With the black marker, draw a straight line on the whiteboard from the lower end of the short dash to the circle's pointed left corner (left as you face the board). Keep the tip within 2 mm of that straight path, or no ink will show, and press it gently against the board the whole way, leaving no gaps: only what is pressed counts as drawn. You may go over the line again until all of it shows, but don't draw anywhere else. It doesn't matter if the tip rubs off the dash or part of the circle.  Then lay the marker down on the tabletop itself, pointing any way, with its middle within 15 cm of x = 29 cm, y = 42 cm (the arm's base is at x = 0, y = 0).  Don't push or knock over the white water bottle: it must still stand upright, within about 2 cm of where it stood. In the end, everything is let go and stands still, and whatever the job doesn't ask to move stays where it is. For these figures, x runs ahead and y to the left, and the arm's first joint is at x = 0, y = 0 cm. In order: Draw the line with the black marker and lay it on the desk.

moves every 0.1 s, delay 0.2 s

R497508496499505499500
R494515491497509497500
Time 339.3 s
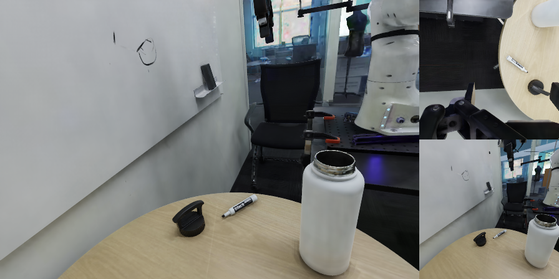C523 R537504401505598480464483408087e651413401

R489527484495516495500
R484537479494521494500
R486532483495517495500
R485534483495519495500
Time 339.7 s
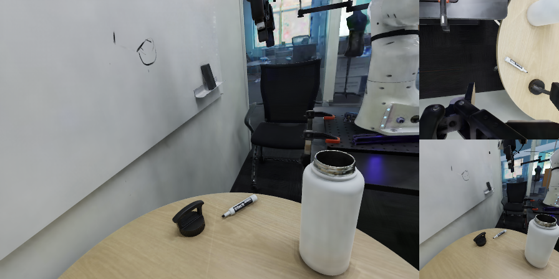C523 R536508398505597476456481412087e648412401

R484535482494521496500
R487526486495517497500
R487530485495519497500
R485533484494522496500
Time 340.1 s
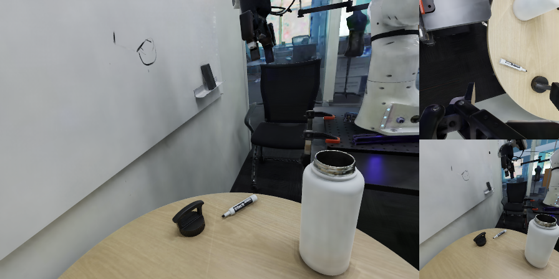C523 R532517393506595470440479423087e640410402

R484538481493525496500
R484542480493527496500
R484543480493528496500
R484543480494528496500
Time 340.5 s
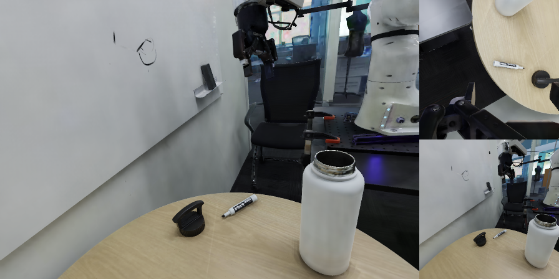C523 R529525389502593464427477435087e634409403

R485542481495528497500
R485542482495528497500
R486541484496529497500
R486540485496529497500
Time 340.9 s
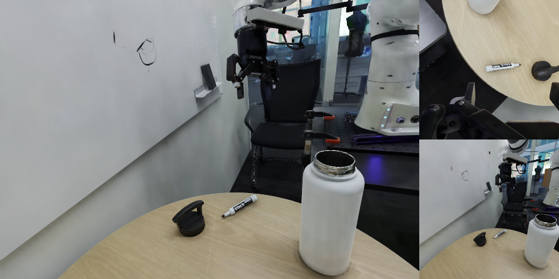C523 R524537383495590458412476459087e625409404

R487540487497529496500
R487539487497528496500
R488539488498528496500
R486538488498528496500
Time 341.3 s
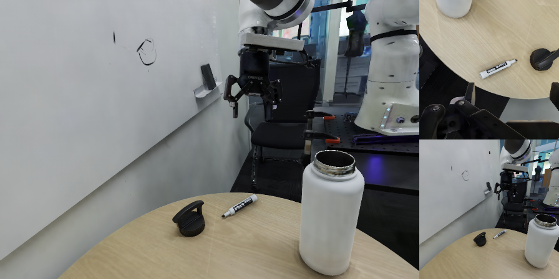C523 R520550377483588456403477490087e613411404

R485537488498528495500
R484536489499528495500
R484536490499528494500
R484536491499528494500
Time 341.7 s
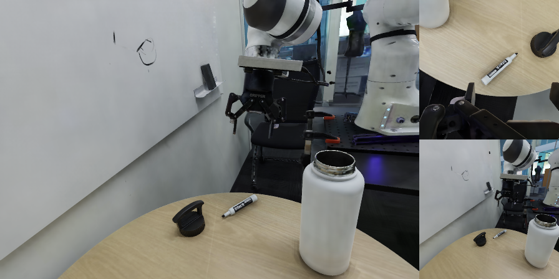C523 R518560374475588461403481518087e602414403

R485536491499527494500
R485536493499527494500
R485536494499526494500
R485535496499526493500
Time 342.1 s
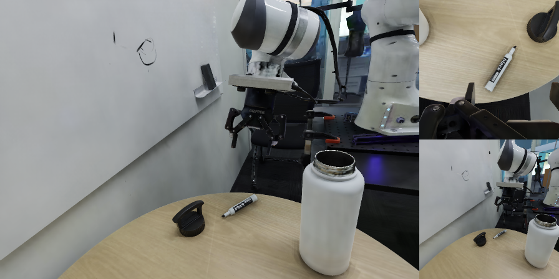C523 R516569371470589467412487545087e590419401

R487527499500518495500
R488524500500517495500
R490521500500516496500
R491518500500516496500
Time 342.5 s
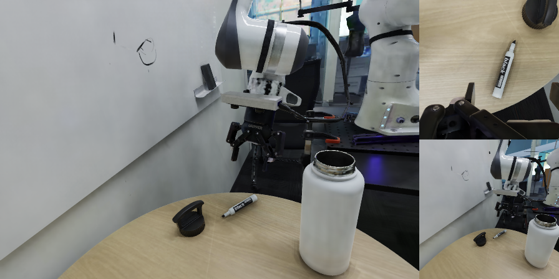C523 R514577369469591472423493563087e581425398

R492514500501512497500
R493512501500510498500
R493510501500510498500
R494510502500511498500
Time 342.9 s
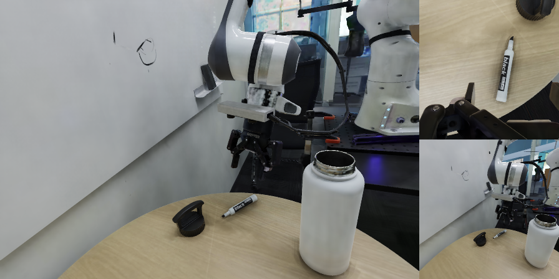C523 R513582368469592476433497574087e576429395

R494510501499512497500
R495511501499512497500
R495509501500510497500
R496506501500507498500
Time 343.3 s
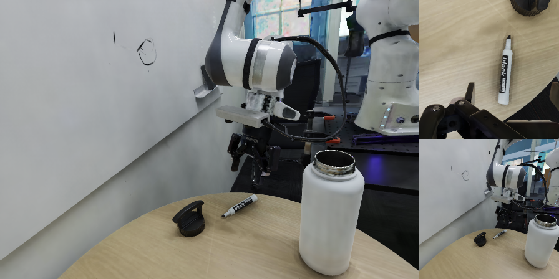C523 R512585368469592477440499580087e574432393

R496503501501505499500
R497501501500504499500
R497500502501503500500
R498500502
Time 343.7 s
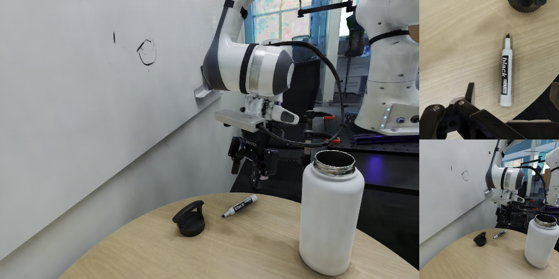C523 R511587368469593478444500583087e572433392

R498500501
hold
hold
hold
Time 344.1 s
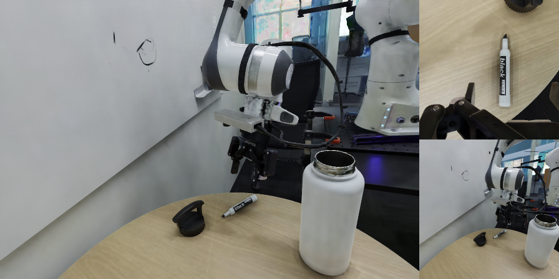C523 R511587368469593480445500584087e573434391

hold
hold
hold
hold
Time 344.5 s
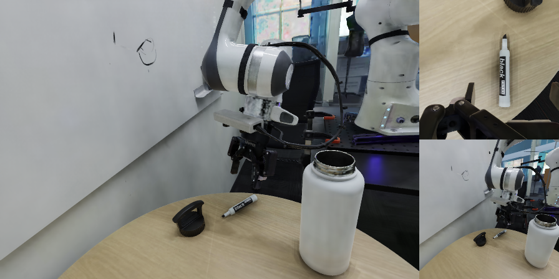C523 R511587368469593480446500584087e572434391

hold
R494512496499500500460
R488523493499500500460
R485530491499500500460
R485533490499500500460
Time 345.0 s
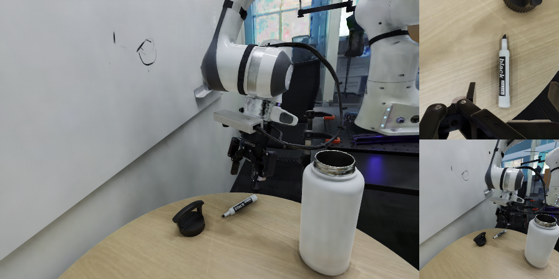C523 R510588368468593480446500584079e572435390

R487532491499500500469
R488527492499499500478
R489521493499499500487
R490516494
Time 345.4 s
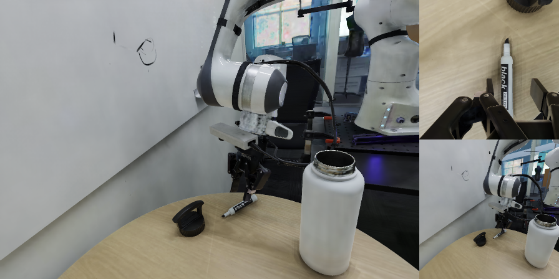C523 R507595366469593481446500584048e568441387

R491513495
R492511496
R493509496
R494509496
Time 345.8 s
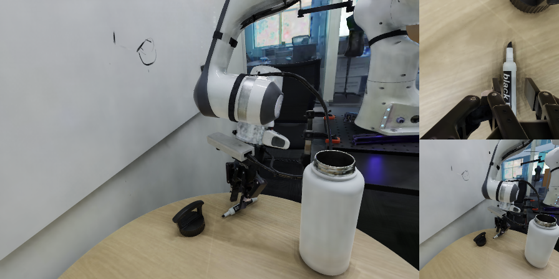C523 R505601365470593481446500584034e564446385

R494509496
R496507496
R497505497
R497503497
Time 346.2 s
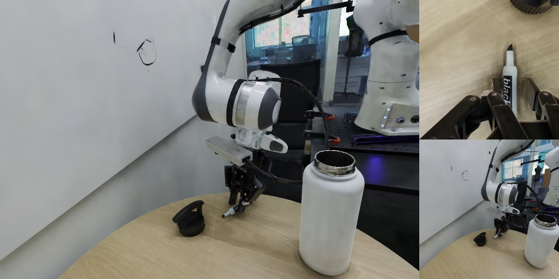C523 R504603365470593481446500584034e563448384

R497501497
R498501497
R498500498
hold
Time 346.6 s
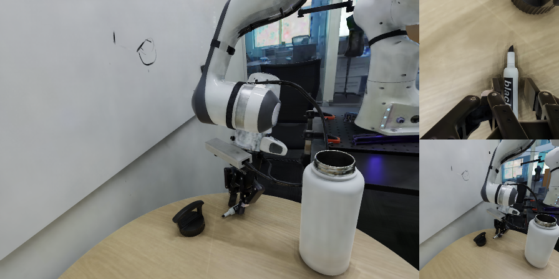C523 R504604364470593481446500584034e563449384

hold
hold
hold
hold
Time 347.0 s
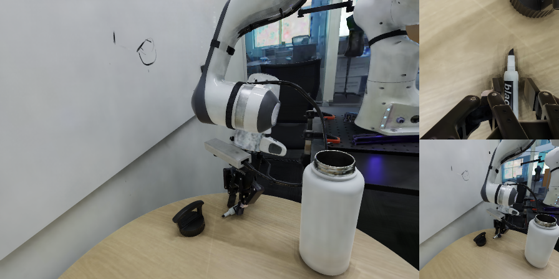C523 R503604364469593480446500584034e563449384

R502500500
R502500500
R502500500
hold
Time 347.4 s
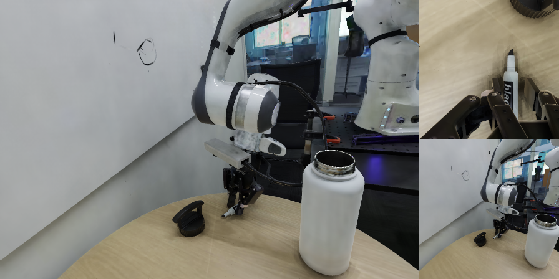C523 R503604364469593480445500584034e563449384

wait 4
R500499500500500501465
R500499500500500501465
R500499500500500500468
R502499499500501500477
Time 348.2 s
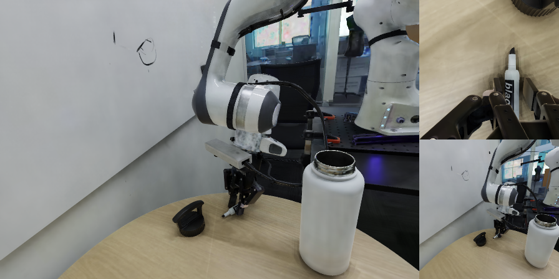C523 R503605364469593480445500584031e563449384

R502499499500501500483
R502499499500501500483
R502499499500501500483
hold
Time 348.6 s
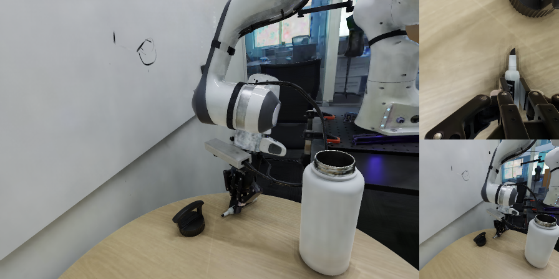C523 R503604364469593480445500584017e563449383

hold
hold
hold
R499489502497500503490
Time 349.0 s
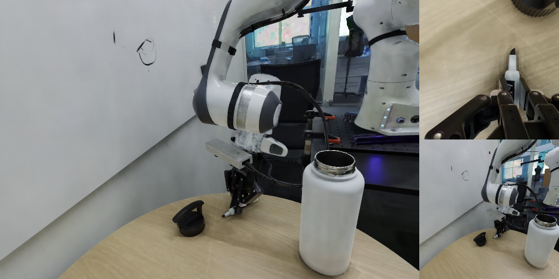C523 R503604363469593480446500584017e563449383

R498478502495500506490
R498467503489503506490
R497459504484505506490
R496452507480509505490
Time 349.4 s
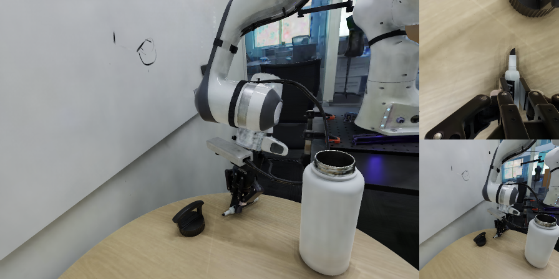C523 R503603364467592477447502585017e564447384

R495448510477511504490
R494446513475512504490
R494445514475512504490
R495446515475513504490
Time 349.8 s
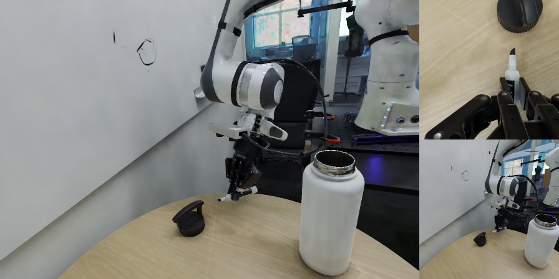C523 R502592365460584464455516588017e569438392

R495446515475514503490
R495446516476514503490
R494446517476514503490
R492446520476514502490
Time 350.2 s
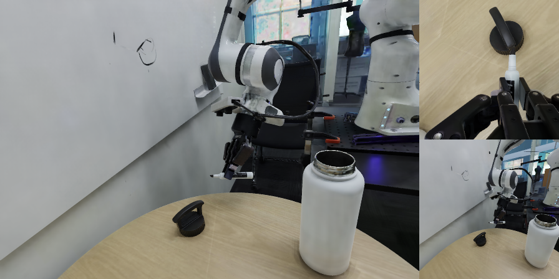C523 R499579370450572452468537587017e575429403

R491446522477514502490
R489446525477515502490
R488446526477515501490
R487446528477514501490
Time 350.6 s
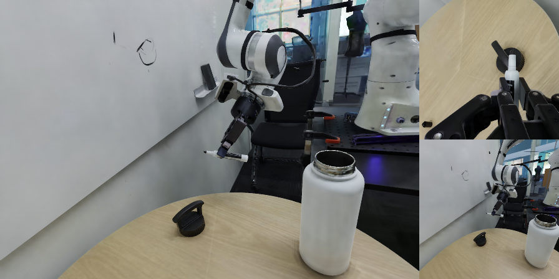C523 R497567375441560445479554581017e582423409

R486447530477514500490
R484447534476513500490
R483447536476513500490
R482448538475512500490
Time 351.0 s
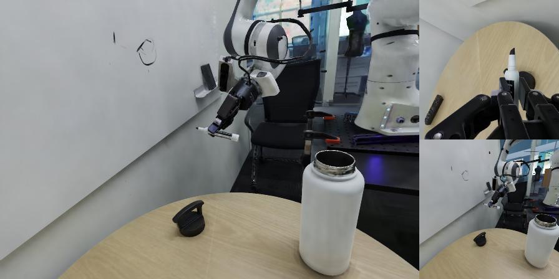C523 R492551383430544443492574567017e590418413

R481448539475511499490
R480449540475510499490
R479450541475509499490
R477451541474507500490
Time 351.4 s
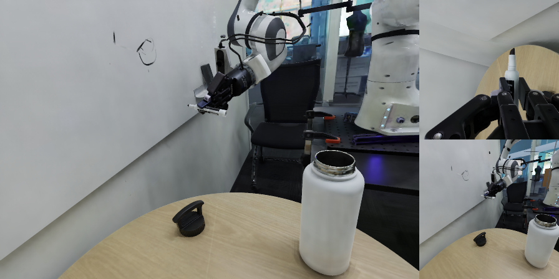C523 R487538392423531444499587549017e596416416

R475453542474506501490
R472455542474504503490
R470458542474503504490
R469462541474501505490
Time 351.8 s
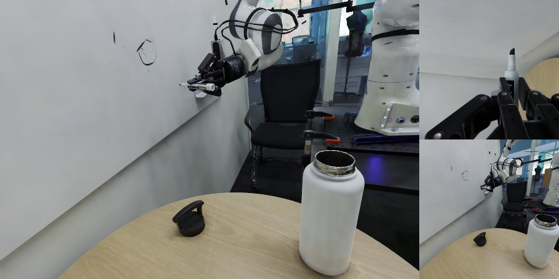C523 R482523403417515446503597523017e599415418

R467468540474500506490
R467476537477499507490
R467482534479498508490
R470490527484497507490
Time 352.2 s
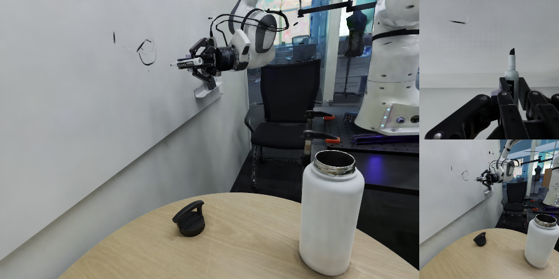C523 R475507415415492448496600492017e598416422

R473495523488496506490
R479501517493497503490
R483503512496498501490
R487504509
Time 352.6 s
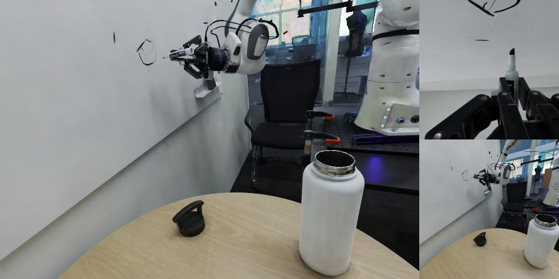C523 R471502420417479449490597476017e592419427

R490503507
R491503507
R491504507
R492504506
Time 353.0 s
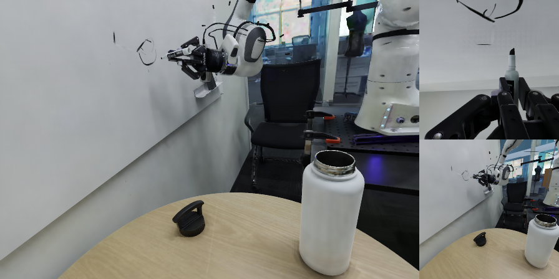C523 R468501422418476449489596473017e589421429

R494505503
R497504501
R499503499
hold
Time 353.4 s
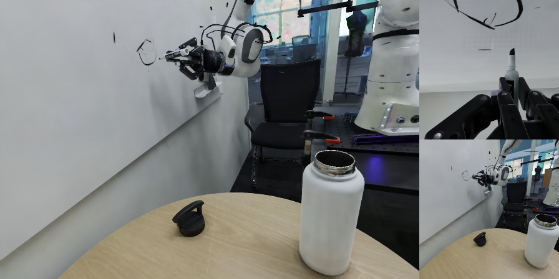C523 R466502424418475449489595472017e588422430

hold
R501499499
hold
hold
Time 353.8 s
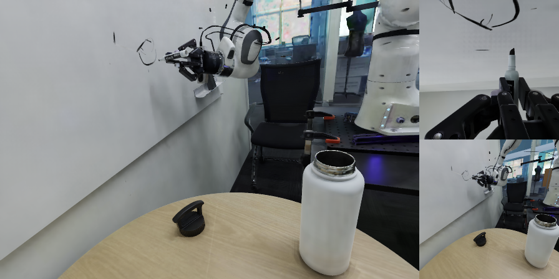C523 R466503424418476448489595472017e587423431

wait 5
R493492490
R485485479
R477478470
R471474466
R470475466
R471478469
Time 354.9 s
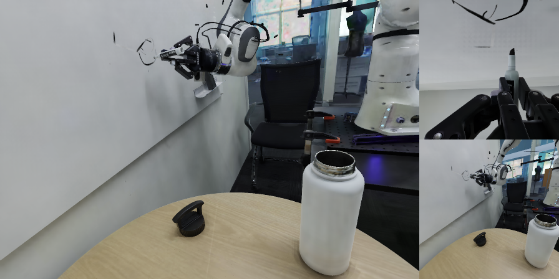C523 R463499418419476447489596473017e588422429

R473481474
R476485479498503500490
R479487483498503500490
R483490486
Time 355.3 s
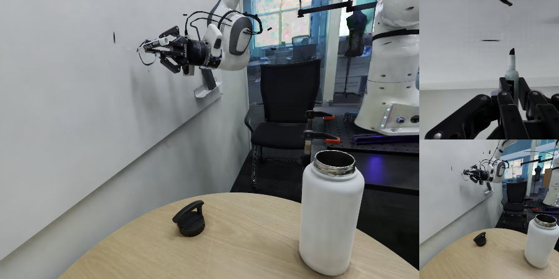C523 R455493408419476446489596474017e588421425

R485492489
R487494491
R488495492
R488496493
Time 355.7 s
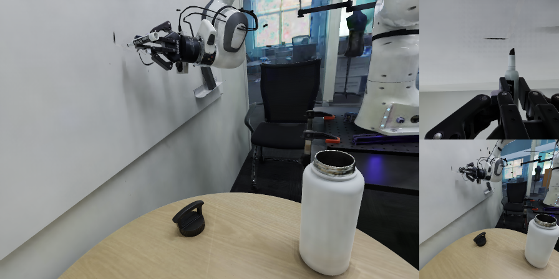C523 R451490404419476447489596474017e588421423

R488497493
R488497493
R489498494
R491499495
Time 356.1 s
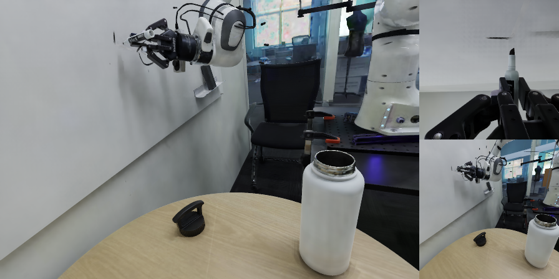C523 R449488402418476447489596474017e588421422

R492501497
R493501498
R494502499
R494502499
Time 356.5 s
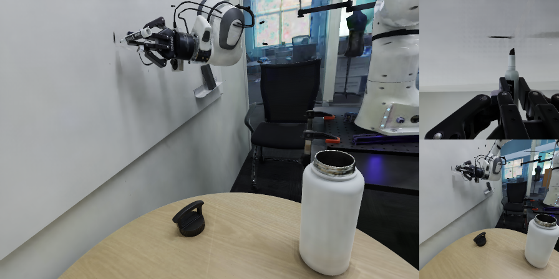C523 R448488401418476447488596474017e588421422

R494502499
R495502498
R496503499
R497503500
R498502502
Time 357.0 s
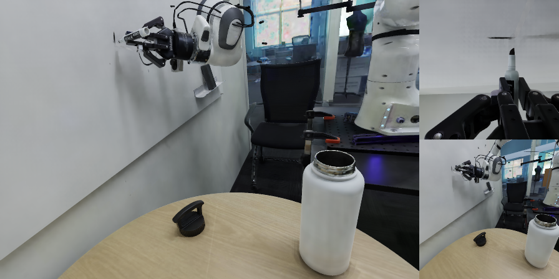C523 R447487401418476448489596473017e587421421

R499501503
hold
hold
hold
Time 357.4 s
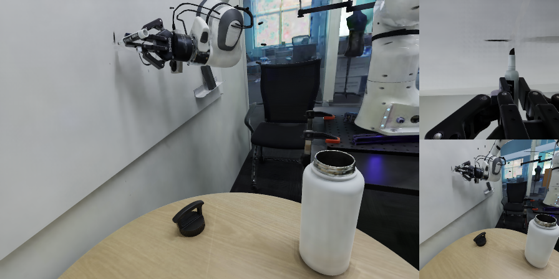C523 R447488401417476449489596473017e586421421

R501499498
hold
hold
hold
hold
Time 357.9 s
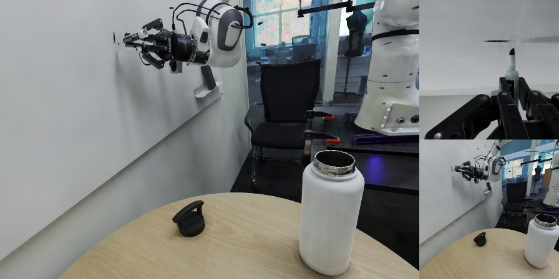C523 R446488401417476449489596473017e586421421

hold
R497499502
R494499503
R492499504
R492501503
R494502504
R497503504
R499504505
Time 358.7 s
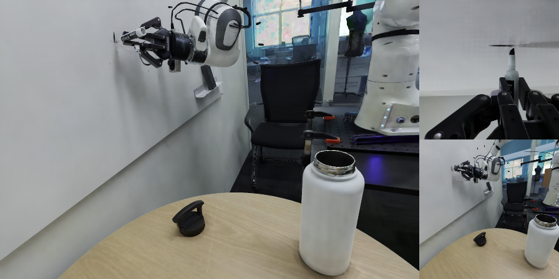C523 R445487402418475449488595472017e586422422

R500504506
R501505508
R502505509
R502505510
R502505511
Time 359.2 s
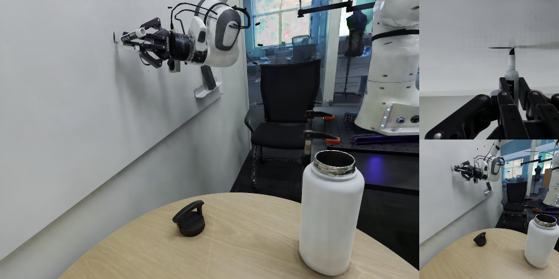C523 R445487402418475449488595473017e586422422

R503505512
R503505513
R503505514
R504505514
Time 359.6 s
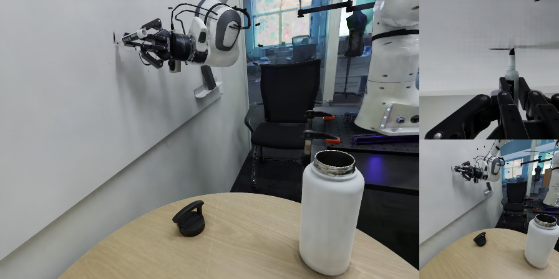C523 R445488403418476449489596473017e586422422

R504505515
R504505516
R504505516
R504505516
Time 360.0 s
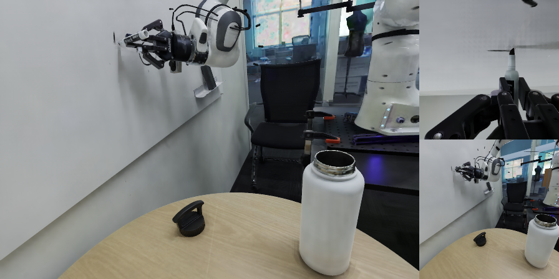C523 R446488404418476448489596473017e585422423

R504505516
R504505516
R504505516
R504504516
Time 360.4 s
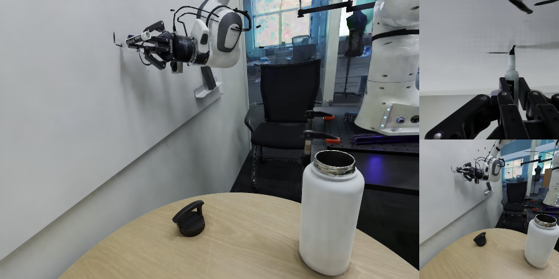C523 R446489406418476448489596473017e585422423

R504504516
R504504516
R505504516
R505504516
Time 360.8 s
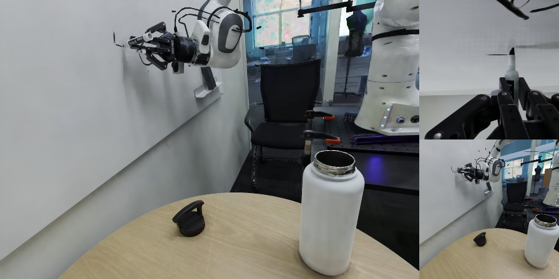C523 R447490408418476448489596473017e585422424

R505504516
R504504516
R504504515
R504504515
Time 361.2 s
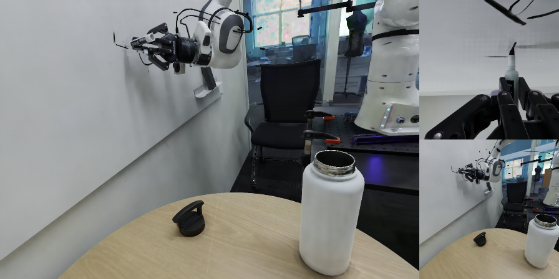C523 R448490409418476448489596473017e586422424

R504504516
R504504516
R505504516
R505504516
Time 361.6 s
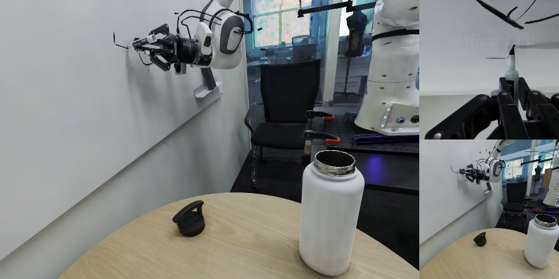C523 R448491411418476448489596473017e585422425

R505504516
R504504516
R504504515
R504504515
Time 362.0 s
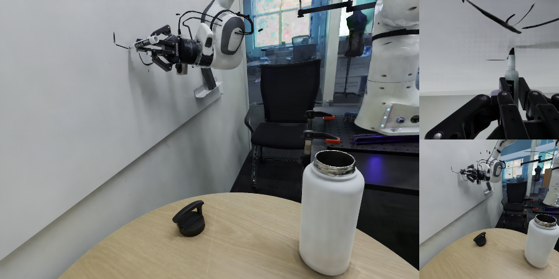C523 R449492413418476448489596473017e585423425

R504504515
R504504516
R505504516
R505504516
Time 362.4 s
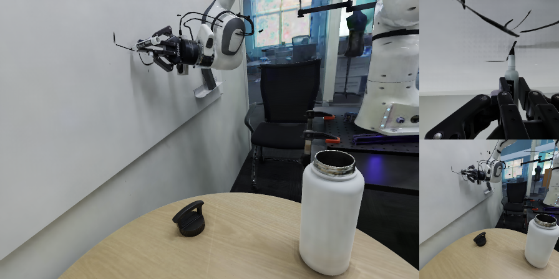C523 R450492414418476448489596473017e585423426

R505503516
R504503515
R513504513
R520504510
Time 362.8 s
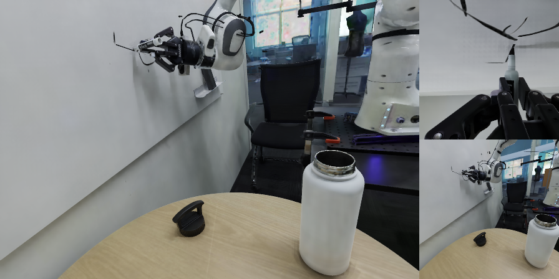C523 R451493416418476448489596473017e585423427

R525504508
R527503503
R527501499
R526498497
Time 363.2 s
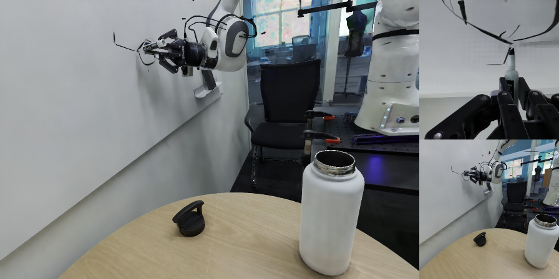C523 R453495419417476450489595472017e586423428

R524496496
R524496496503500501490
R523496496503500501490
R523496497503500501490
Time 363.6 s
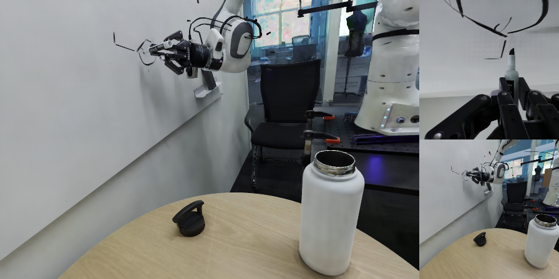C523 R457496420417476450490595471017e587422428

R521496497503499502490
R518496498502499502490
R515496499
R512497499
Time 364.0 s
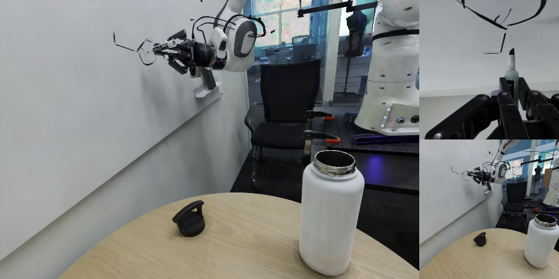C523 R460496419417476450490595471017e589421427

R512497498
R511496498503500501490
R510497499
R507497499
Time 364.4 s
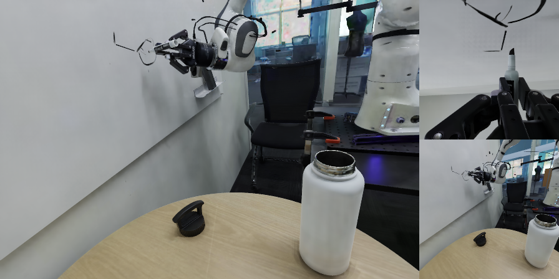C523 R461496419417476449490595471017e590421427

R504497498
R501499498
hold
R498502500
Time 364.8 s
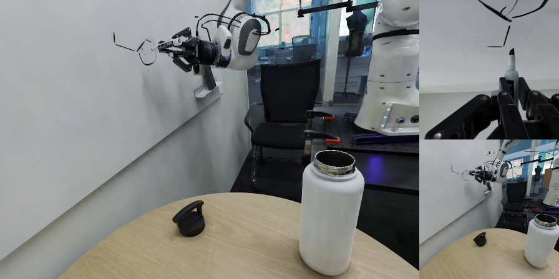C523 R464494419417476449489596473017e592419426

R498502501
R498502501
R498502501
R498502501
R497502501
R497502501
R497502501
R504505495504499498490
R511508489508498496490
R518511482513492495490
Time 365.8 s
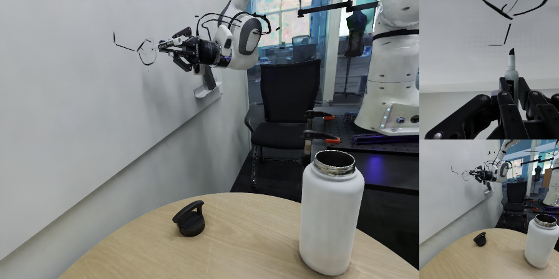C523 R464495419417476449489596474017e592419426

R523511478516486495490
R526510476517482496490
R526510477517481496490
R523512478517480496490
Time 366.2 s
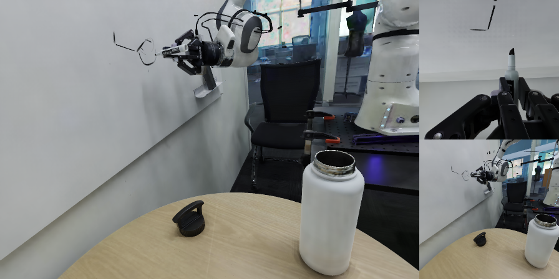C523 R468499413422487439495599484017e593418426

R521514476517480496490
R519516475517480497490
R518518474517480497490
R517520471517479498490
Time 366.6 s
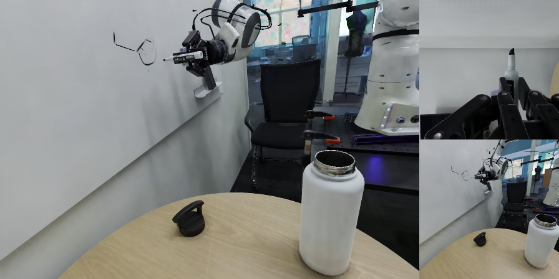C523 R475504406435499424499600500017e595417425

R515522469518479499490
R514524468518479500490
R513526467518479502490
R512529467517478503490
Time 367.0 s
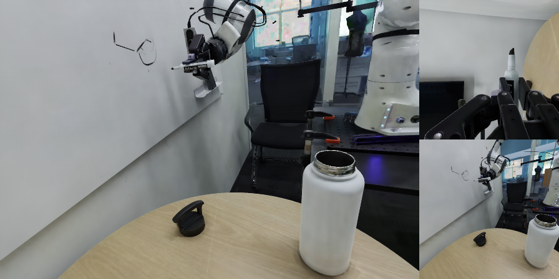C523 R483511398455517413499598520017e594417424

R511531467517478503490
R510534467516478504490
R509535467516479505490
R508536467516479506490
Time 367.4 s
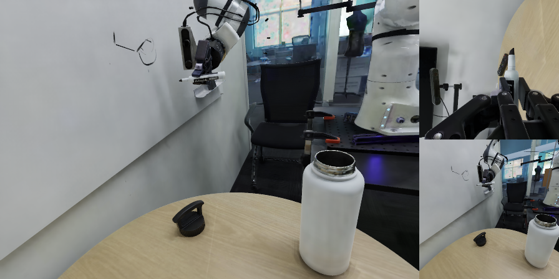C523 R489519388474533409490593536017e593418422

R508537467516478506490
R508537467516478507490
R507538467516478507490
R506539467515479508490
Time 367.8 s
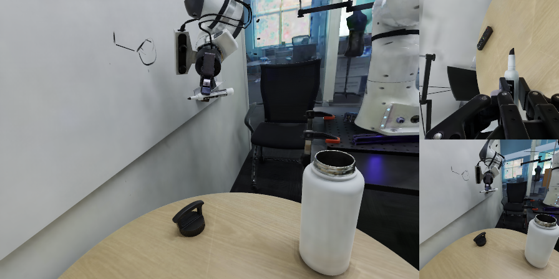C523 R494529379491547412476584548017e589420419

R506540468514479509490
R506540468514479510490
R506541469514478510490
R506542470513478511490
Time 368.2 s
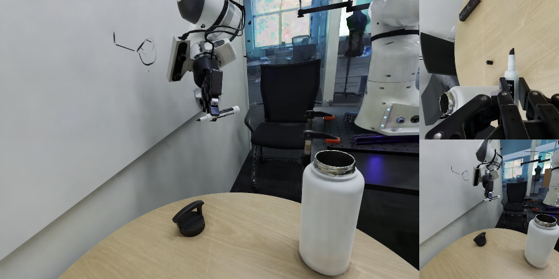C523 R497540369505561421458573554017e585422415

R505542470513478512490
R504543471512479512490
R504544472511479513490
R504545473511479513490
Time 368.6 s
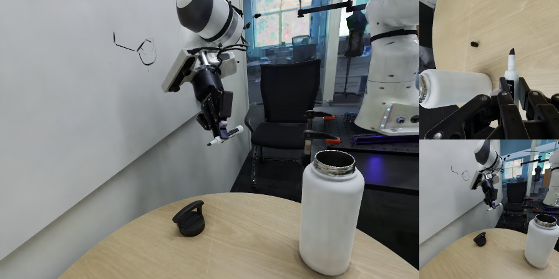C523 R500550362513571431441561552017e581424411

R503545474510479514490
R503546475510479514490
R503546476509479515490
R503547478509479515490
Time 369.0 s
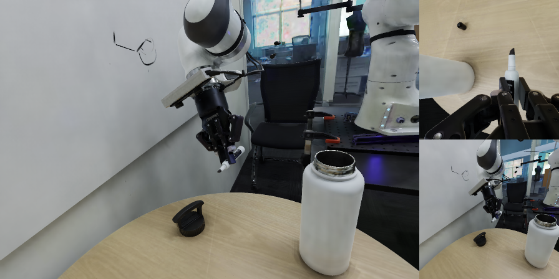C523 R502563353515582445420544542017e576427406

R503547479508479515490
R504547482507479516490
R504548483507479516490
R504548486506479517490
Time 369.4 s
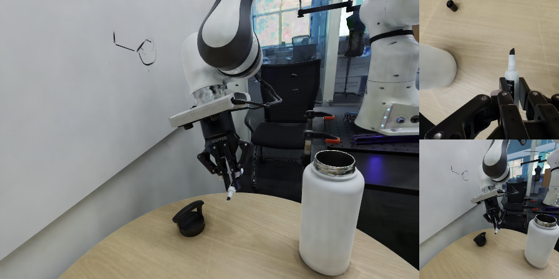C523 R503576347512588455407526527017e572432400

R504547488505479517490
R504536493503485512490
R504533496502486508490
R503529498501487505490
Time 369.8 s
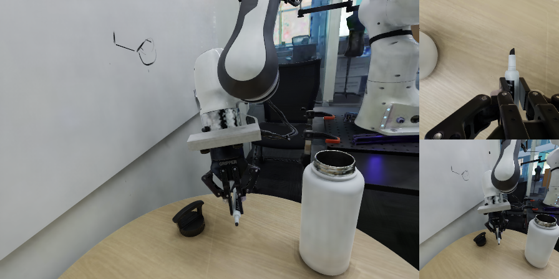C523 R504587342505592460401510510017e567438396

R501527498501488503490
R499525497500490503490
R498523496500492502490
R499520497500495501490
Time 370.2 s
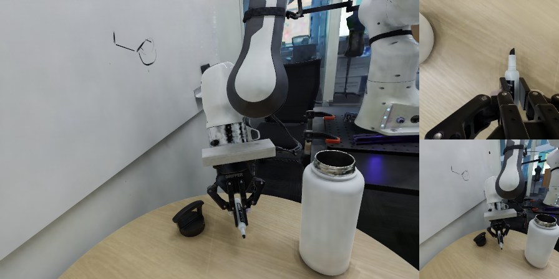C523 R505594341503593463400502496017e563443396

R499519498500497500490
R499517498
R499517498
R499517499
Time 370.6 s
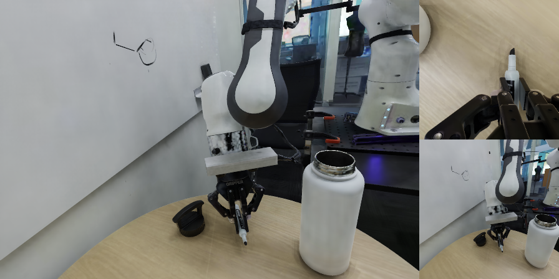C523 R505599341504593463401500490017e561447395

R500515499
R500512499
R500509499
R500507499
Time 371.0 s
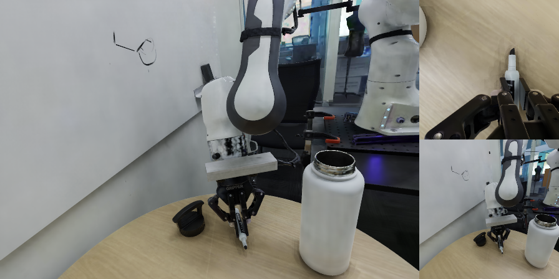C523 R505602341504593463401500489017e560449395

R500506499
R501506499
R501505500
R500503500
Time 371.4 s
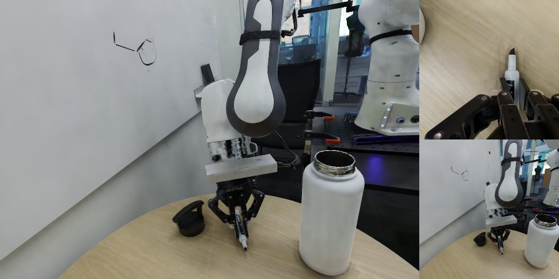C523 R505603340504593463401500489017e559450395

hold
hold
hold
hold
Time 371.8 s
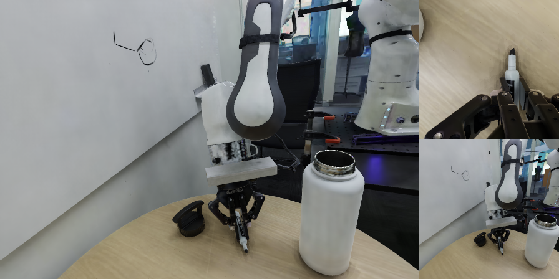C523 R505604340505593463401501489017e558451395

hold
R501500500500500500518
R501500500500500500518
R501499500500500500518
R501500500500500500510
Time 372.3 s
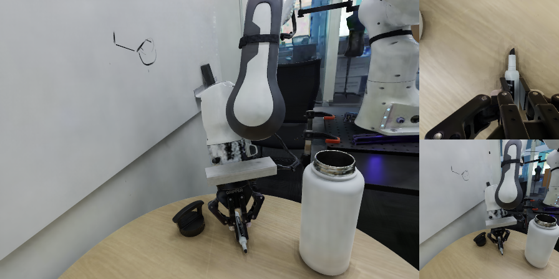C523 R505604340505593463401500489020e558451395

hold
hold
hold
hold
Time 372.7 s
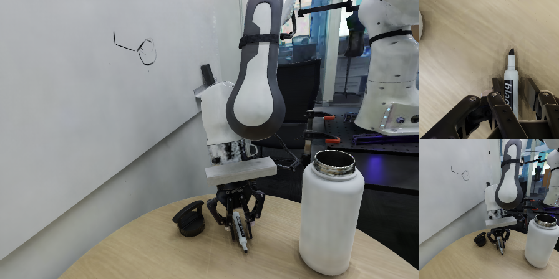C523 R505604340505593463401500489035e558451395

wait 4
R501489504500500500509
R500478507500500500509
R500458512500500500537
R500439518500500500530
R503429522500500499540
R506425525500500498533
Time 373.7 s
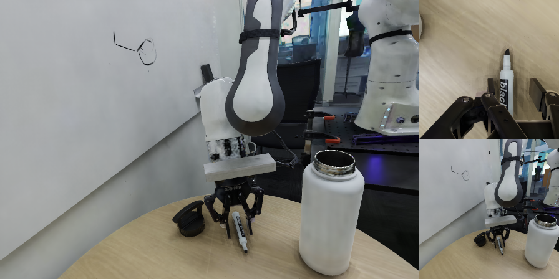C523 R503600341503593463401499489050e560448396

R509444521501501497524
R512464515501501496516
R513482510501501496507
R512493507501501496500
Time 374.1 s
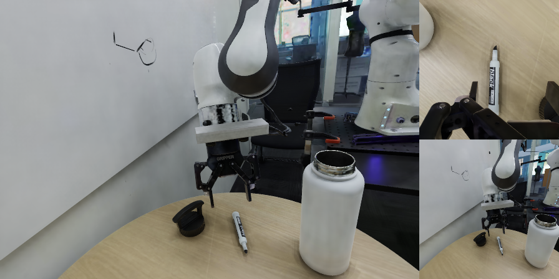C523 R501583345502593462401497488083e568436398

R509496506501502497500
R506495505501502497500
R504494504
R502493502
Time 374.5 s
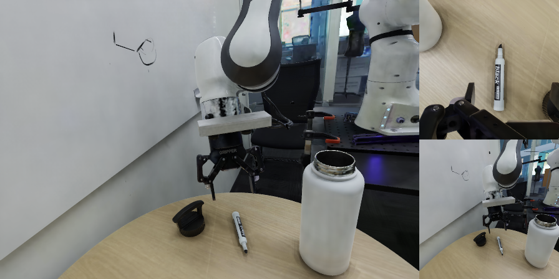C523 R503582346503593463401499488087e571434398

R501495501
R501497500
hold
hold
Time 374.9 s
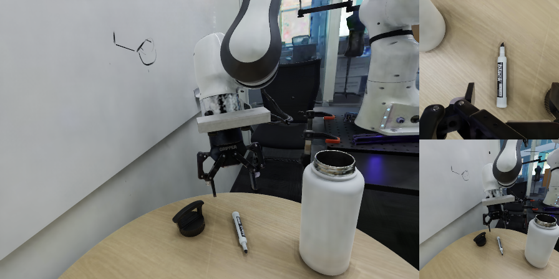C523 R504580347504593463401500489087e572432399

R500502499
R499502499
R499502499
R499502499
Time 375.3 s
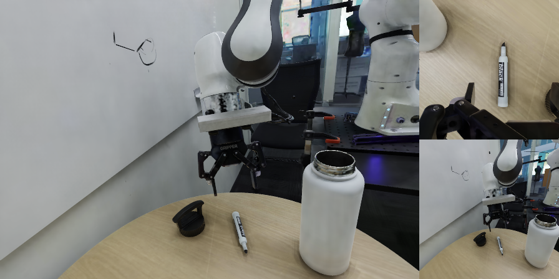C523 R504579347505593463401501489087e572432399

R498502499
R498501500
R498501500
R498501500
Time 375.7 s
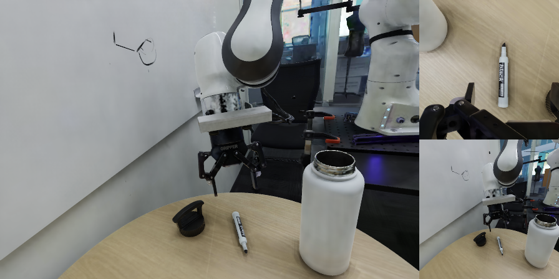C523 R504580347505593463401501489087e572432398

R498501499
R498501499
R498501499
R498501499
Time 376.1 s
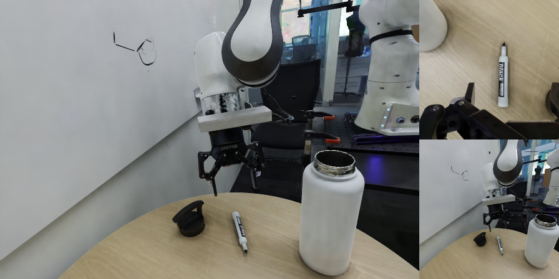C523 R504580347505593463401501489087e572432398

R498501499
R498501499
R498501499
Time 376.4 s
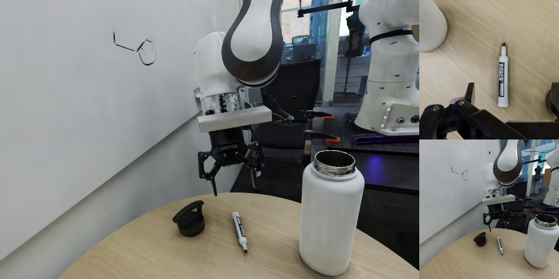C523 R504580347505593463401501489087e572432398

R499501499
R499502499
done
